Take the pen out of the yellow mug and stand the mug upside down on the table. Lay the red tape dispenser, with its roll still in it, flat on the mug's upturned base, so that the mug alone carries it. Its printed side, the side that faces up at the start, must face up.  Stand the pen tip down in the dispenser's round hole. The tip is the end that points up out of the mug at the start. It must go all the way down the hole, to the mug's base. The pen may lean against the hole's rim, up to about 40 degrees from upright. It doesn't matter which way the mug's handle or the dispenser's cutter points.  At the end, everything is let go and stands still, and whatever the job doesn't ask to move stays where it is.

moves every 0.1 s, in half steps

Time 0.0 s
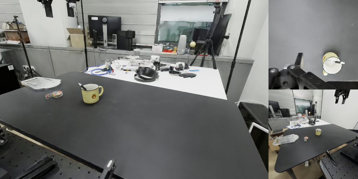C525 R440500378499600493406502535088e401413271

R505520521496514504460
R511540542493530507460
R519574577486554512460
R528598609482572516460
R536618636478584521462
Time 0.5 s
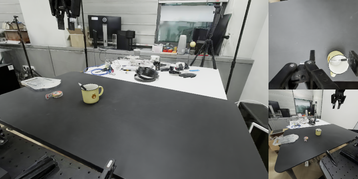C525 R442509385493599489418500557049e405411284

R540630652476592524472
R540636661477596528483
R541636664479596529493
R536640657484592529500
R530644649487588529500
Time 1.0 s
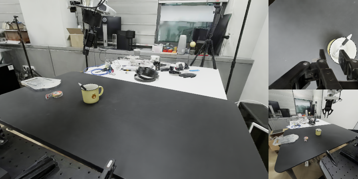C525 R447534410470595489462499593026e422415319

R517644621490572523500
R505642599494560519500
R493626570496540513500
R483610549498526509500
R479582532500516506500
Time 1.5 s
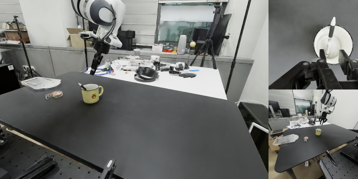C525 R448559422459591495490501599026e432427338

R479560527500510503500
R484530521501508501500
R491510519501506501500
R497496519501506501500
R499492516501506501500
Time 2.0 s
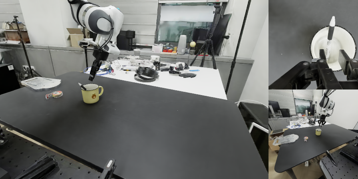C525 R445567423458591496492501600026e433430342

R499492516501506501500
R498494511
R498496509
R497498506
hold
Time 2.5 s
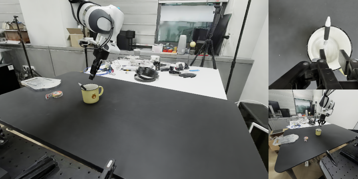C525 R445566425458591497494500600026e433431343

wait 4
R487528499
R474554498
R463578496
R457594494
R463584490
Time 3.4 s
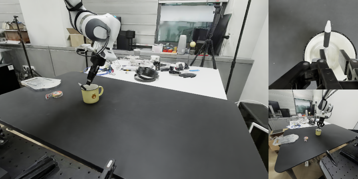C525 R440576425457590497496501600026e434434347

R471568490
R481546491
R487532494
R494518495
R497508494
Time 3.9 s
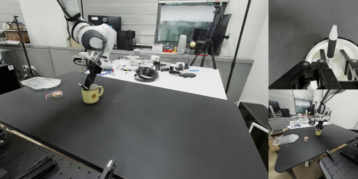C525 R436585425458590497497502600026e434439351

R500502494
R501500496
R501500496
R500500494
R500500494
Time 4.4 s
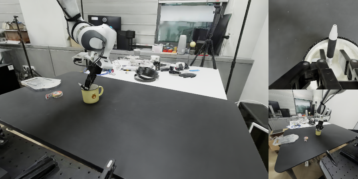C525 R436585425458590497495501600026e434439351

R500500494
R500498494
R500498494
R500496497
R500496497
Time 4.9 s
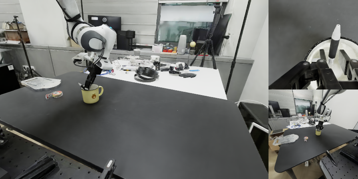C525 R436586424458591497494500600026e434439351

R501494499
R501494499
R501494499
R501496499
R500496497
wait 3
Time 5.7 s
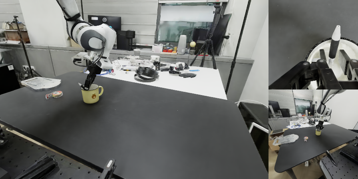C525 R436585424458591497494500600026e434438350

hold
hold
R501500501500502500474
R501500501500502500474
R501500501500502500478
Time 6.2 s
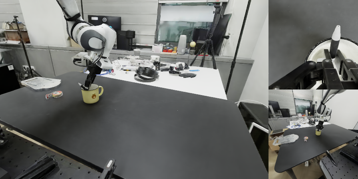C525 R436585424458591498495500600012e434438350

R500500500500502500488
R494474500501500499491
R487450499500500497491
R474400498500500494491
R463360496498502493491
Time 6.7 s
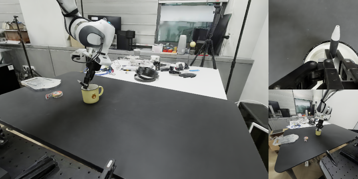C525 R435581425458591499495499600010e432436348

R496352504497504476491
R536360511497506459491
R600418523496508439491
R645474537495510428491
R674528550496512424491
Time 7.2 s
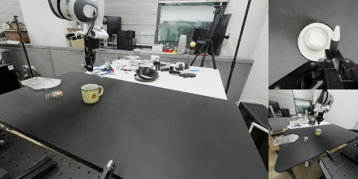C525 R446558431487599501499499600010e422425339

R686562563496514424491
R685590576494514430491
R683610585494512435491
R667626587493510442491
R656636584493508448491
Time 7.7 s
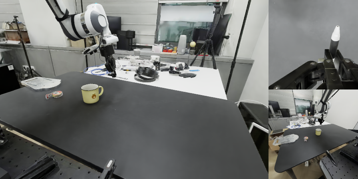C525 R477570439525597498508500600010e420437353

R621640572495506461491
R592638562496502469491
R559620548498500479491
R540602536498498485491
R525578528498498487491
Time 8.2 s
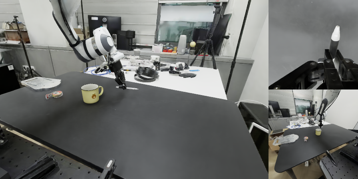C525 R489590445537593496512500599010e420457366

R518560525498496490491
R514552521498496493491
R512550516498496493491
R512542514500498494491
R512534511
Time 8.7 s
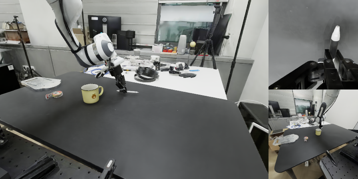C525 R489596446539592496511500599010e421463368

R512528511
R512522511
R510522509
R510522509
R509522508
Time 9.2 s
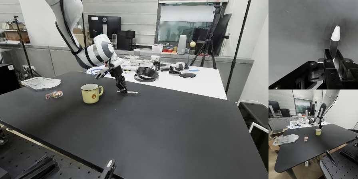C525 R490597447540592496511500599010e421464369

R509518505
R504510504
R503502503
R499498501
R496496502
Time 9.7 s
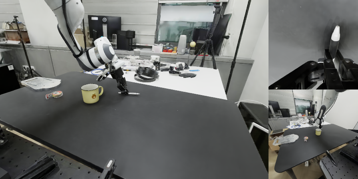C525 R492600447541591496510500599010e421467370

R493496499
R494498497
R494498497
R496496496
R498496496
R498494496
R498494496
R497496497
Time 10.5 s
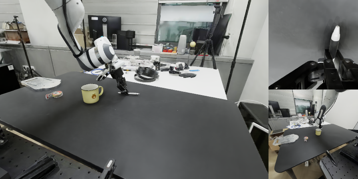C525 R491600448541591496511500599010e422467370

R496496496
R497498494
R497498494
R498498493
R500500494
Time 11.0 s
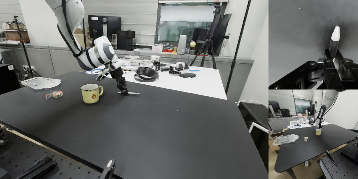C525 R491599448541591496511499599010e422467370

R498500496
hold
hold
hold
hold
R500498500499498499531
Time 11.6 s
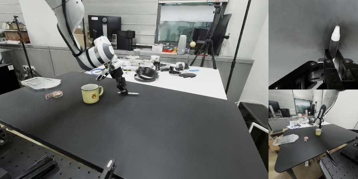C525 R491599447541591496511500599011e422466369

R500498500499498499531
R489470501500498503529
R476444503499496507519
R469418502500484535509
R464402497500472559500
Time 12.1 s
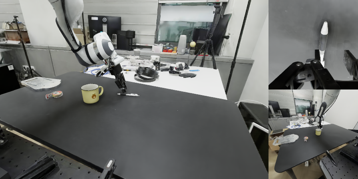C525 R487593449535594497505501600041e424461367

R453404490497458581500
R450410484496446588500
R430428482490438588500
R409448487484432586500
R399468498480432579500
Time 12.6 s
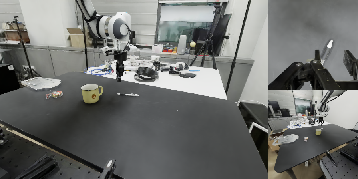C525 R477575443486599490468504595041e444450355

R401482508477434573500
R417498517476444562500
R432510522477454555500
R450520525481466545500
R464526524483474533500
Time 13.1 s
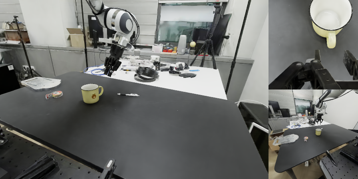C525 R462567440462585465436503577041e449464359

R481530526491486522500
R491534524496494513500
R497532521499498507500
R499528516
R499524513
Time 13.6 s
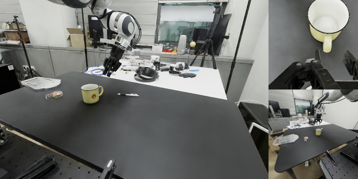C525 R461568442458582460432501573041e448476363

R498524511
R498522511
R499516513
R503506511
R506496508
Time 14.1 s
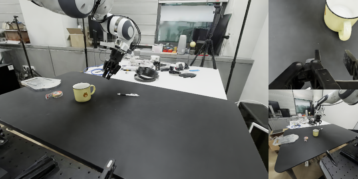C525 R459573443457581459431501573041e448481365

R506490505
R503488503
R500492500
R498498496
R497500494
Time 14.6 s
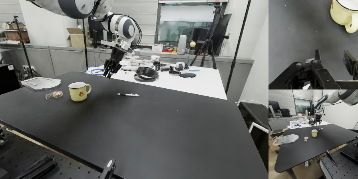C525 R460571444457581461432500573041e448482365

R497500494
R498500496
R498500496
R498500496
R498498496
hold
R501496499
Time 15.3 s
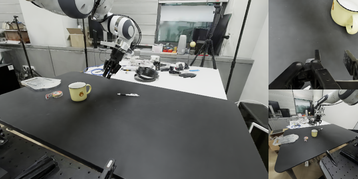C525 R460572443457581460432500573041e448481365

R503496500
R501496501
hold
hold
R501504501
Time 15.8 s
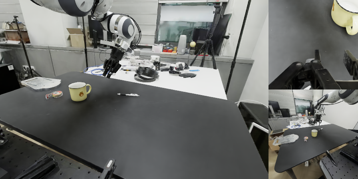C525 R460571443458581460432501573041e447480365

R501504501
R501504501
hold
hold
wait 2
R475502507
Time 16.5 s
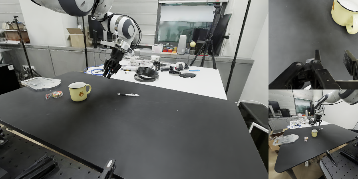C525 R460571443457581460432500573041e448480364

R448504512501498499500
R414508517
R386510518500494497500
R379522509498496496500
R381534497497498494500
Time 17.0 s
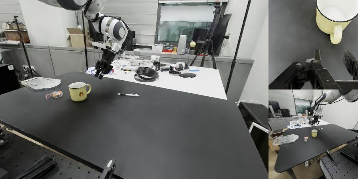C525 R445575447458582461429498571041e443476366

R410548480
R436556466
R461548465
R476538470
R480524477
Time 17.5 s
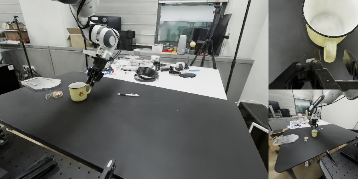C525 R434585443460582460429499570041e440472366

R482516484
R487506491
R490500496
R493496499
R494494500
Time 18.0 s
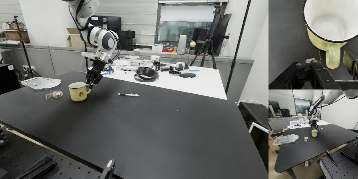C525 R433587441460582460429500570041e440471366

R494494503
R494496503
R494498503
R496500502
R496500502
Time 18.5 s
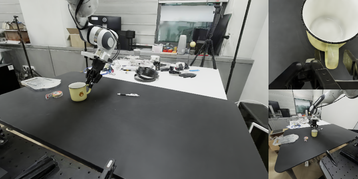C525 R433586441460582460430501571041e440470366

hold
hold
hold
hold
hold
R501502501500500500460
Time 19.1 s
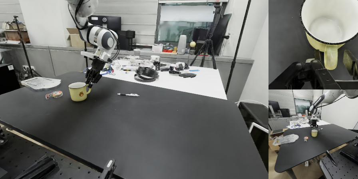C525 R432586441459582460430500572039e440470366

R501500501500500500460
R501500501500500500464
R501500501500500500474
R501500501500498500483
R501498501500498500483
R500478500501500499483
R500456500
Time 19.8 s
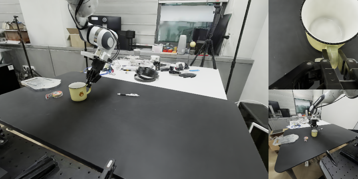C525 R432586441460582460430500572018e440468365

R496430502513510485490
R492410500526520472490
R484400491535528459490
R478398474537532450490
R471408460535534443490
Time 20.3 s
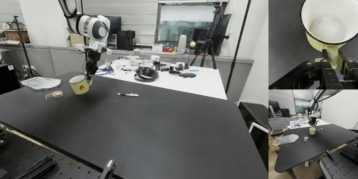C525 R431575449472595483442497581018e434450358

R472422450532534438490
R475436453529534432490
R475444462531534431490
R472452474531534431490
R468456487529534432490
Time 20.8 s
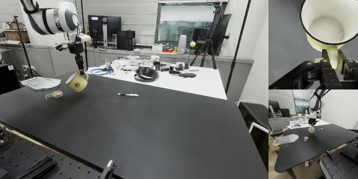C525 R426568445508600502460501592018e417432349

R464464497528534431490
R465468509525534431490
R466476520522534428490
R469482528516534426490
R474490544514530429490
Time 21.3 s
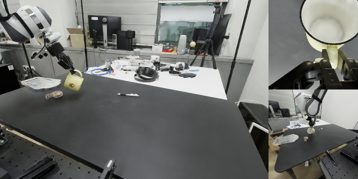C525 R415565441552585506485502599018e394433347

R479498556512528430490
R486508560510522439490
R493514561506516446490
R500518557505510459490
R504518549504504469490
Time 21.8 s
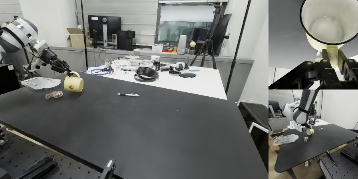C525 R411570444574567499500501600018e380448354

R508514542503502479490
R507510534502500483490
R507506528501498487490
R504506525499498489490
R504498522501498490490
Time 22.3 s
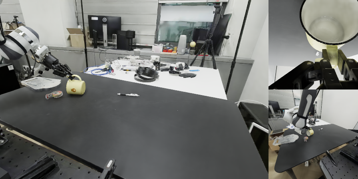C525 R411575446577564499501501600018e378455358

R502494521501498490490
R502494518500498492490
R502494518500498492490
R502494518500496492490
R502494518500496492490
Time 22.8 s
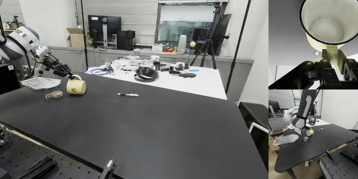C525 R411575447578563499501500600018e377456358

R502494515500496492490
R502494513500496494490
R500492508
R502492504
R501492501
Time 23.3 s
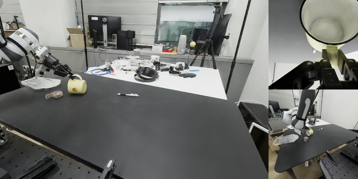C525 R411575449579561500500500600018e376458359

R503492500
R501494499
R500494497
R500496497
R500496497
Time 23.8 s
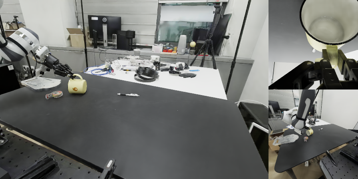C525 R412575449580560500500500600018e376458359

R500496497500500500540
R500494497500502500540
R500494497500502500540
R496500496500500503540
R497508494499500510534
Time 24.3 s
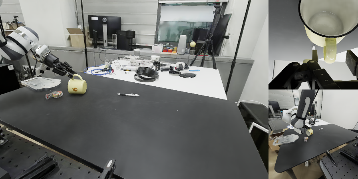C525 R412573450580560500500500600053e377457358

R500512494499500518524
R504514493500500535515
R505514491500502551505
R509512487499504567500
R508506483497504575500
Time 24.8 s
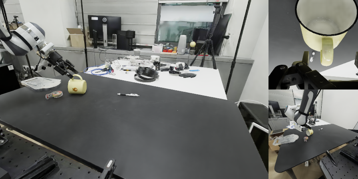C525 R414574451567574501498500600073e384451358

R503504481498504579500
R499502480500504581500
R493504480501504579500
R491504481501504579500
R491506483502504578500
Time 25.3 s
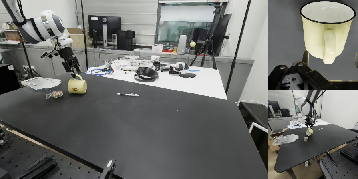C525 R416574450527596498499502600073e404440356

R492506488504504576500
R494506492504504576500
R497506494505504575500
R499506499505506575500
R497506503504506573500
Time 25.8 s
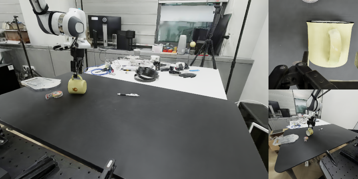C525 R417573448482598498497501600073e424439354

R496512504502506569500
R495516509500506565500
R492516517500508557500
R493514523500508551500
R491512524501508541500
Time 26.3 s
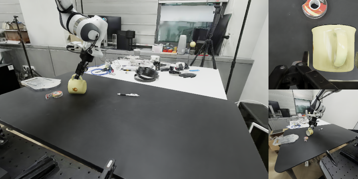C525 R418574446452587497496501600073e439444353

R491510524500508535500
R491508524501510525500
R491506522499510518500
R492504520499510513500
R492504517499510510500
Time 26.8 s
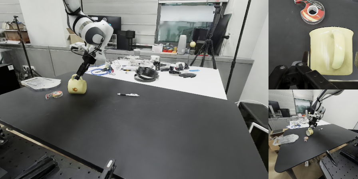C525 R418575447444583498496500600073e443448354

R494504516499510510500
R498504514499510510500
R501506511499508507500
R502506507499506507500
R500504506
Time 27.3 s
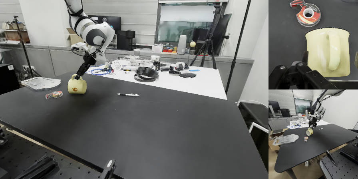C525 R417575449441581500500500600073e444449354

hold
hold
R497496500
R499496499
R500498497
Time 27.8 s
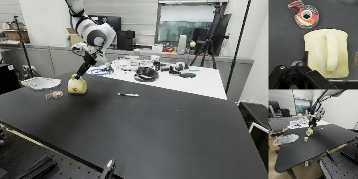C525 R417575449440580500500500600073e445450354

R501498496
R501500496
R501498496500500497460
R501498496500500497460
R501498496500500497460
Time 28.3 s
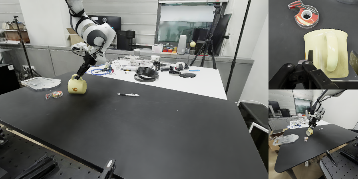C525 R417575449440580500500500600054e445450354

R501498496500500497460
R501496496500500497460
R501496496500500497462
R501496496500500497472
R501496496500500497483
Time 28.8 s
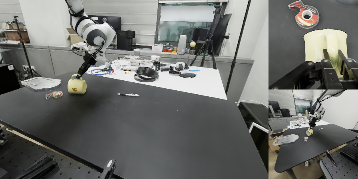C525 R417575449440580500500500600016e444449354

R503478497500500497485
R504458498500500497485
R509440505500498476485
R515428508499496456490
R516432509498494436490
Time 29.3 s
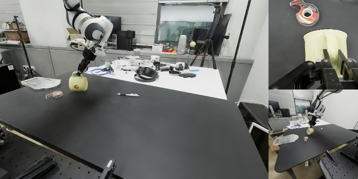C525 R419569450449586499499500600016e439444353

R516442509501494425490
R518462510503494419490
R523480507504494418490
R530500508506494419490
R534512510507494420490
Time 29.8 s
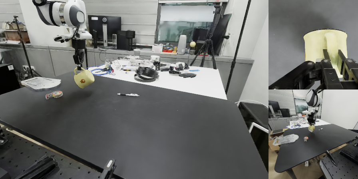C525 R421563451496600498494502600016e420435351

R537520512509494422490
R538524515509492422490
R539530519512490422490
R538538524512490422490
R541552526512490422490
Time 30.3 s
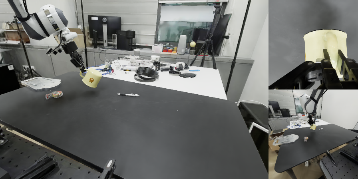C525 R427566451543590504491501600016e403437353

R545562528510490420490
R546564533509490425490
R544560540509490430490
R536560544509490443490
R530558544509490451490
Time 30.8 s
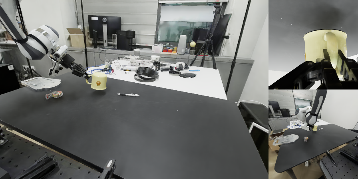C525 R434577450574567508488501599016e389450359

R523552543505490464490
R516544539503492473490
R510538536503492481490
R507534534502492486490
R506534529501492487490
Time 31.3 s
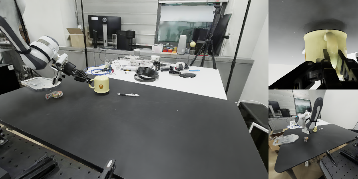C525 R436584452580560510487500599016e384459363

R503536527501492487490
R503530524501494490490
R503524524501494490490
R501516523501494490490
R501512523501494490490
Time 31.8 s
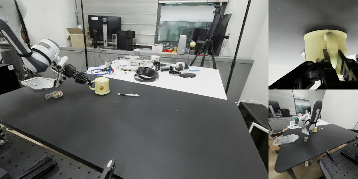C525 R436587453580559510487500599016e384462364

R502512521500494492490
R504512520500494492490
R501512517500494492490
R501510511500496494490
R499508507
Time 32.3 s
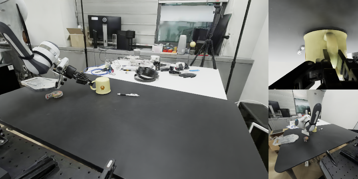C525 R437588455582556513485500599016e383465365

R497502503
hold
R497498497
R498498496
R500498494
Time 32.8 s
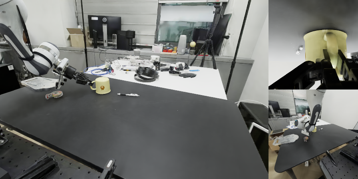C525 R436588456582555513484500599016e383466365

R500498494
R500498494
R501498496
R501498496
R503498494
R501498496
R500498494
R500498494
R498498496
R498498496
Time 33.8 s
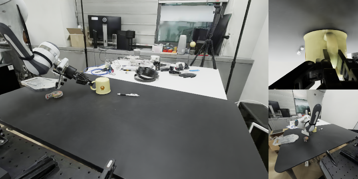C525 R437588455582556512485500599016e384465365

hold
hold
hold
hold
hold
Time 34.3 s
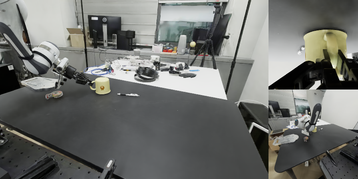C525 R436588455582556512485500599016e384465365

R500500503500498500540
R500500503500498500540
R482484499500500500540
R463472493500500500540
R424450482498496509540
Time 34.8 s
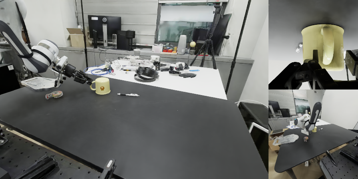C525 R434585456582555514484499599051e384462363

R390434470497492516540
R365444453486478542533
R355460436478464566522
R360478425467454584513
R371488416462452592500
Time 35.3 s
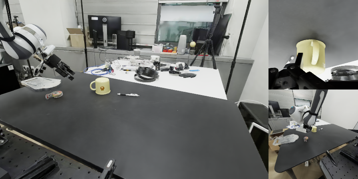C525 R409577451559578521465500594088e388445355

R384490419458452588500
R390492427457454583500
R401496443461460570500
R410502453465464560500
R425508467471472547500
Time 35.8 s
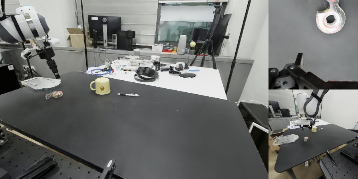C525 R390573440514599508441502581088e406432349

R439512475476478538500
R462514482483488525500
R478518491488496516500
R489520498492500512500
R492522500492502509500
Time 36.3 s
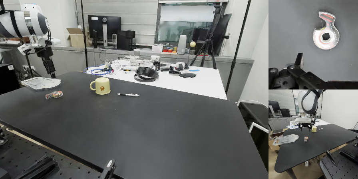C525 R385572437503600503434500575088e411432349

R492522500493504507500
R493522502493504507500
R496520504496504507500
R498514509497504506500
R499508510
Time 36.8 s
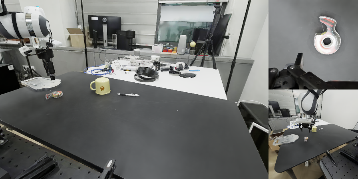C525 R384575436501600500435501576088e411433350

R498504509
R497500506
R497498503
hold
hold
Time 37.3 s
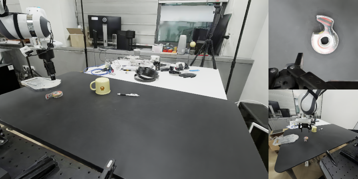C525 R384575437499600500435500576088e411435352

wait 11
R501524499
R501550499
R503584500
R505614507
R503620511
R502614518
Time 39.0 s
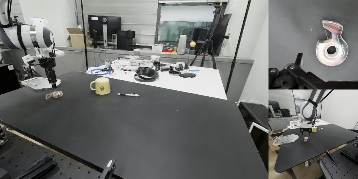C525 R384588434498600498435501576088e411440356

R503590524
R501570528506500497500
R501552528506500497500
R501544525505500494500
R501532523505500494500
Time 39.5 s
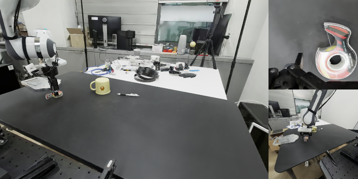C525 R385599435498600497435501576088e410448362

R501524520507500495500
R501518520506500497500
R504514517506500497500
R504514517506500497500
R505514515506500497500
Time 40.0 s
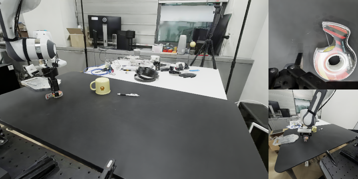C525 R384600436499600498435501576088e410449362

R502512513
R500510508
R500506506
hold
hold
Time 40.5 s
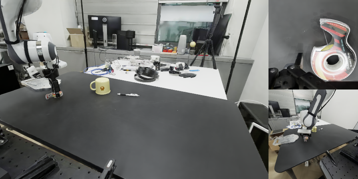C525 R385602438500600500435500576088e409451363

hold
hold
hold
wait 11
R500496497499500499460
R500496497499500499460
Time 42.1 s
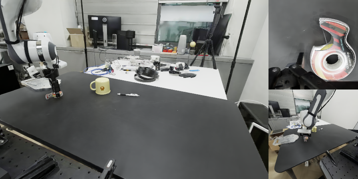C525 R385602438500600500435500576085e409451363

R500496497499500499460
R500496497499500499460
R500472497499500499460
R500450497499500499460
R508404500499504499460
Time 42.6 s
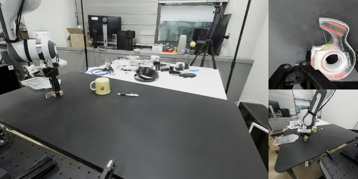C525 R385599439501600500435500576065e409448362

R517366499499510501490
R538338502497518503490
R560326503497524503490
R601356511496528504490
R633392518497528506490
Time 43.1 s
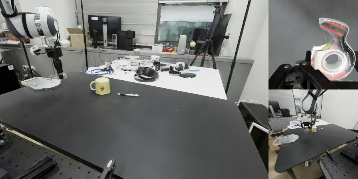C525 R397572443503600501446501584065e413435351

R654442526496526507490
R666478534496524507490
R668500544496522507490
R664510554498522509490
R649516562499520510490
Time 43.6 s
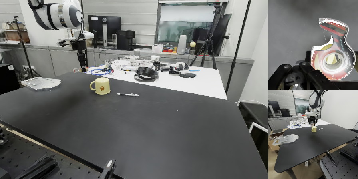C525 R431564447504600500461501592065e422433348

R638520566499518510490
R608538560499514510490
R583554554499510510490
R546566544499506510490
R520572534499502510490
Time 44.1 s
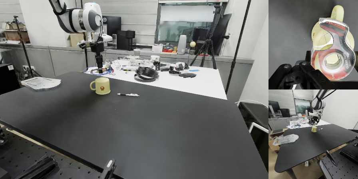C525 R451568453504600500471501596065e429440353

R501566528500500508490
R496558526500498508490
R494550527502498507490
R494546527505498507490
R494536527505498507490
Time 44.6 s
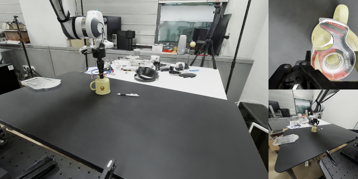C525 R451576453502600498471503596065e431445357

R496528526505498507490
R497520524503498506490
R497516524504498504490
R495516523503498506490
R495516520503498506490
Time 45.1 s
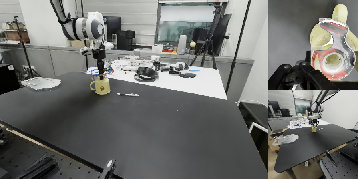C525 R451577454502600498471502596065e431446358

R497516519503498506490
R498514514
R500508508
R499502504
R500498500
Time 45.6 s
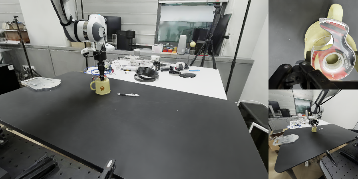C525 R451580457500600499471500596065e432449359

R499496499
R500496497
R500496497
R501496496
R501498496
R498498496
R498496496
R498496496
R498498496
R498496496
R498498496
R498498496
R498498496
R498498496
R498496496500500500518
R498496496500500500518
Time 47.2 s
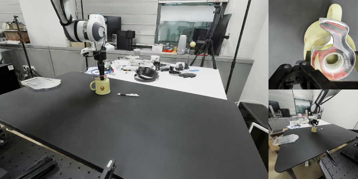C525 R451579457500600500470500596068e431449359

R500496497500500500518
R500498497500500500511
R500476497
R501454499
R517416496499504504500
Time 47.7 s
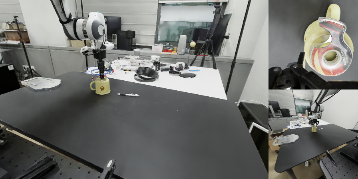C525 R451577457500600500470500596083e431447358

R532388489496508507500
R584410476494520519500
R630446467491532527500
R665498464493540534500
R678536467495542536500
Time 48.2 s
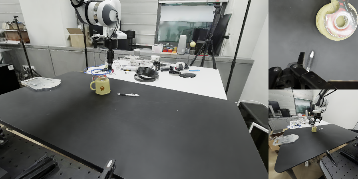C525 R468561451487599498488500599083e438442352

R662570479496536534500
R640590492499532531500
R607598508501524525500
R586596516501518520500
R563582520501512517500
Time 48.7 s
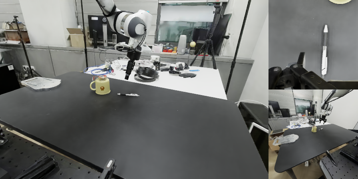C525 R492574444472596502507500600083e453455352

R549566520502510513500
R534544520502506510500
R522528517502504507500
R513516515
R511510512
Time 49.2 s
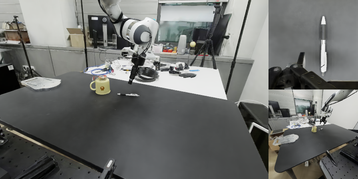C525 R496579446469595503510500599083e457463354

R509510511
R508512510
R508512510
R510508509
R509502508
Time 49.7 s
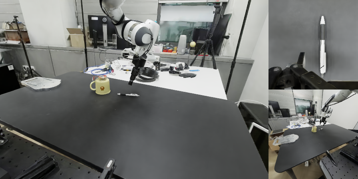C525 R497581446467594503511500599083e458465354

R506496505
R501494501
R499494499
R497498497
R498498496
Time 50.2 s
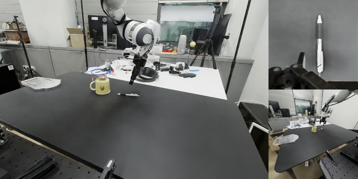C525 R497581448467594504511499599083e458466354

R500500494
R500500494
R500500494
R500500494
R500500494
R500500494
R500500494
R500500494
R500498494
R501498496
R500496497
R501496499
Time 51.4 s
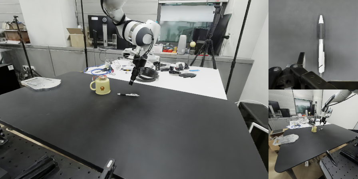C525 R497581447467594503511500599083e458466354

hold
hold
hold
hold
hold
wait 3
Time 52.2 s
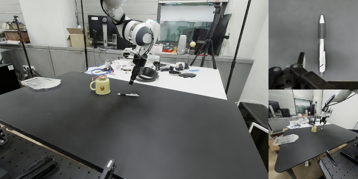C525 R497581446467594503511500599083e458466354

R490526496500500500460
R481552488500500500460
R474578487500500500461
R468594490500500500471
R473588497501500499482
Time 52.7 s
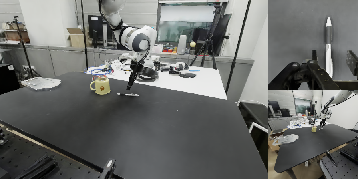C525 R494588444468595502510501599049e458466355

R479576505503500500492
R486558509
R492546512
R498530511
R501522511
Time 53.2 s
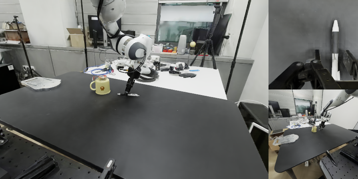C525 R490598443468595502510502599040e457470356

R502514513
R502512513
R502512513
R502512513
R502512513
R502510513
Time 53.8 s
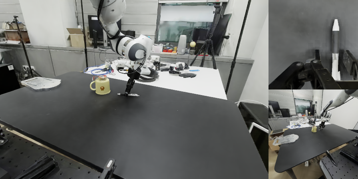C525 R490599443469595502510501600040e457471356

R501506511
R499502510
R499498507
R496496504
R496496502
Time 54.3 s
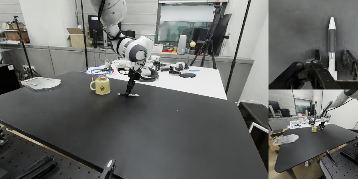C525 R491600445468595503510500599040e458473357

R496498499
R496498499
R497498497
R497498497
R498498496
R498498496
R498498496
R498498496
R498498496
R498498496
R498498496
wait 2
R500498497500500500460
R500500497500500500460
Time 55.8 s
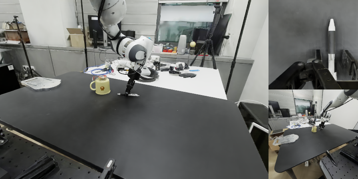C525 R490600445468595503510500599032e458473357

R500500497500500500463
R500498497500500500474
R500498497500500500484
R499498499500500500491
R499474499500500500491
R499452499499500499491
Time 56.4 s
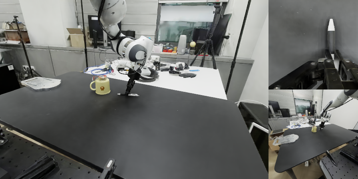C525 R490600445468595503510500599010e458473357

R501408499498500487491
R500370497497502476491
R500334494494502459491
R499314489490504445491
R480310490487506428491
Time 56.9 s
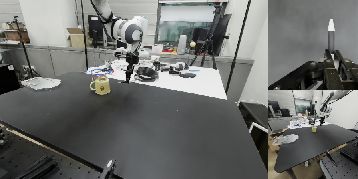C525 R492579447479598503510499600010e451457355

R460314493488508418491
R418354507487510410491
R384392521490510407491
R370438533494508414491
R373472542496506421491
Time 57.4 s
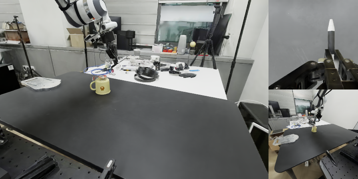C525 R473552450534594492514503599010e420437353

R404498537497504435491
R437510537499504445491
R475522537501504460491
R500528538503502470491
R515526538505500480491
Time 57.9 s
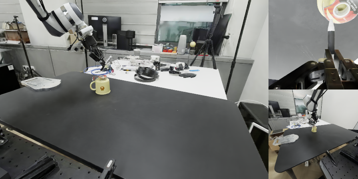C525 R458557451554583488517504598010e406441357

R519522536505500483491
R515510538506498487491
R509500538505498488491
R505494539507496490491
R505492539507496490491
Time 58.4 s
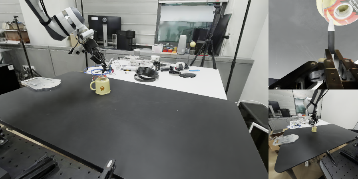C525 R460560451556582486518504598010e405444359

R505492537507496490491
R506494535507496490491
R503496530505498491491
R501500523504498493491
R499502513
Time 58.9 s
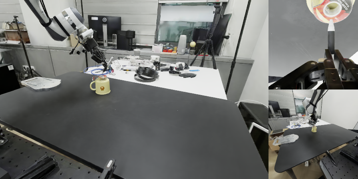C525 R460559455559580489517501599010e404445360

R500500506
hold
R503498497
R501496496
R500498497
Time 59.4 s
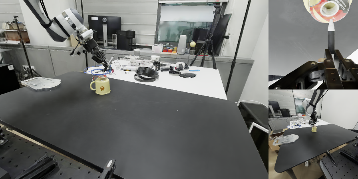C525 R461559456560579490517500599010e404447360

R498498496
R497498497
R497498497
R497498497
R497498497
R497498497
R497498497
R497498497
R497500497
R498500496
R498500496
R498502496
R498502496
R498502496
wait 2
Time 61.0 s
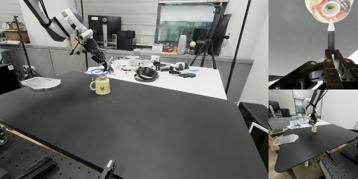C525 R460559455560579489517500599010e404446360

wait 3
R499504501
R497510503
R496514502
R496516502
R496518502
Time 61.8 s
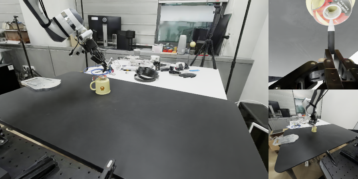C525 R460560455559580490517500599010e404446360

R496520504
R497522506
R497524506
R499526507
R498528509
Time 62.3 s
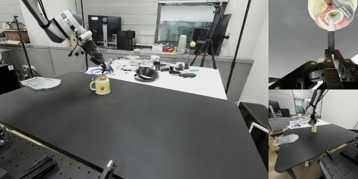C525 R458561455559580490516501599010e404446360

R498528509
R499530510
R498530511
R498528511
R498528511
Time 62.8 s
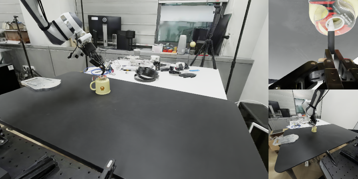C525 R457564454559580490515502599010e403447361

R496528513
R499524513
R501520514
R504516514
R504514514
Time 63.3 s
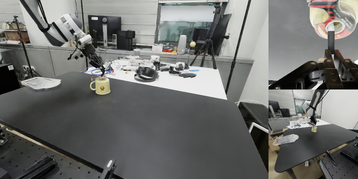C525 R457566454559580490515502599010e403448362

R502512515
R504512514
R504512514
R503508511
R503504508
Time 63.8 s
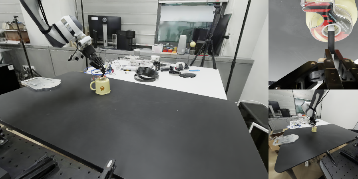C525 R457567456559580490516500599010e403450363

hold
hold
R501500496
R501500493
R501500493
R501500493
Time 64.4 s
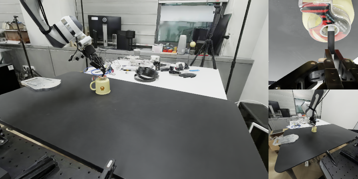C525 R457567457560580491516499599010e403451363

R501500493
R500500494
R500500494
R498500496
R497500497
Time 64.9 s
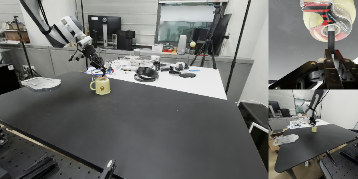C525 R457567456560579490517500599010e403451363

R497500497
R497500497
R497500497500500503531
R497500497500500503531
R483482501499500501530
R471460506500498500519
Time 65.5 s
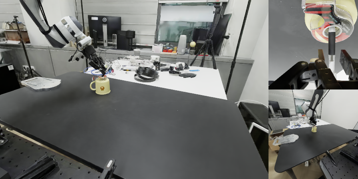C525 R457568456560579489517500598035e402450363

R450424511500498500510
R434390513
R434372513
R440368510
R455388505
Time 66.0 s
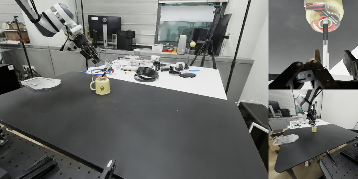C525 R446552458561579489518499598041e398445359

R469410502
R484444499
R494468500
R500482500
R500488500
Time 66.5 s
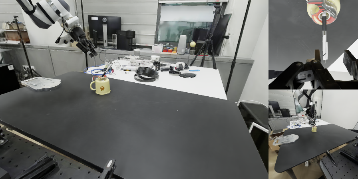C525 R443544458561579489518499598041e398441356

R499488501
R499488501
R499488501
R499488501
R500490500
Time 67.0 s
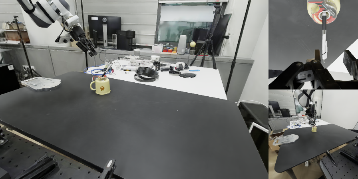C525 R443543458560579490517500599041e398441356

R500494500
hold
hold
R501504499
R501504499
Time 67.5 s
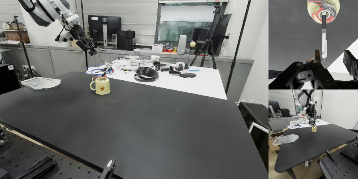C525 R443542459559580490517500599041e399440355

hold
hold
hold
hold
hold
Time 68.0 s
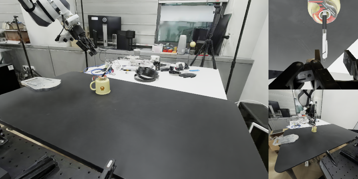C525 R443542458559580490517501599041e399440355

hold
hold
hold
hold
hold
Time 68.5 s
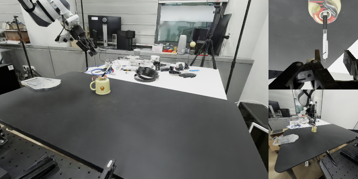C525 R443542458559580489517501599041e399440355

done
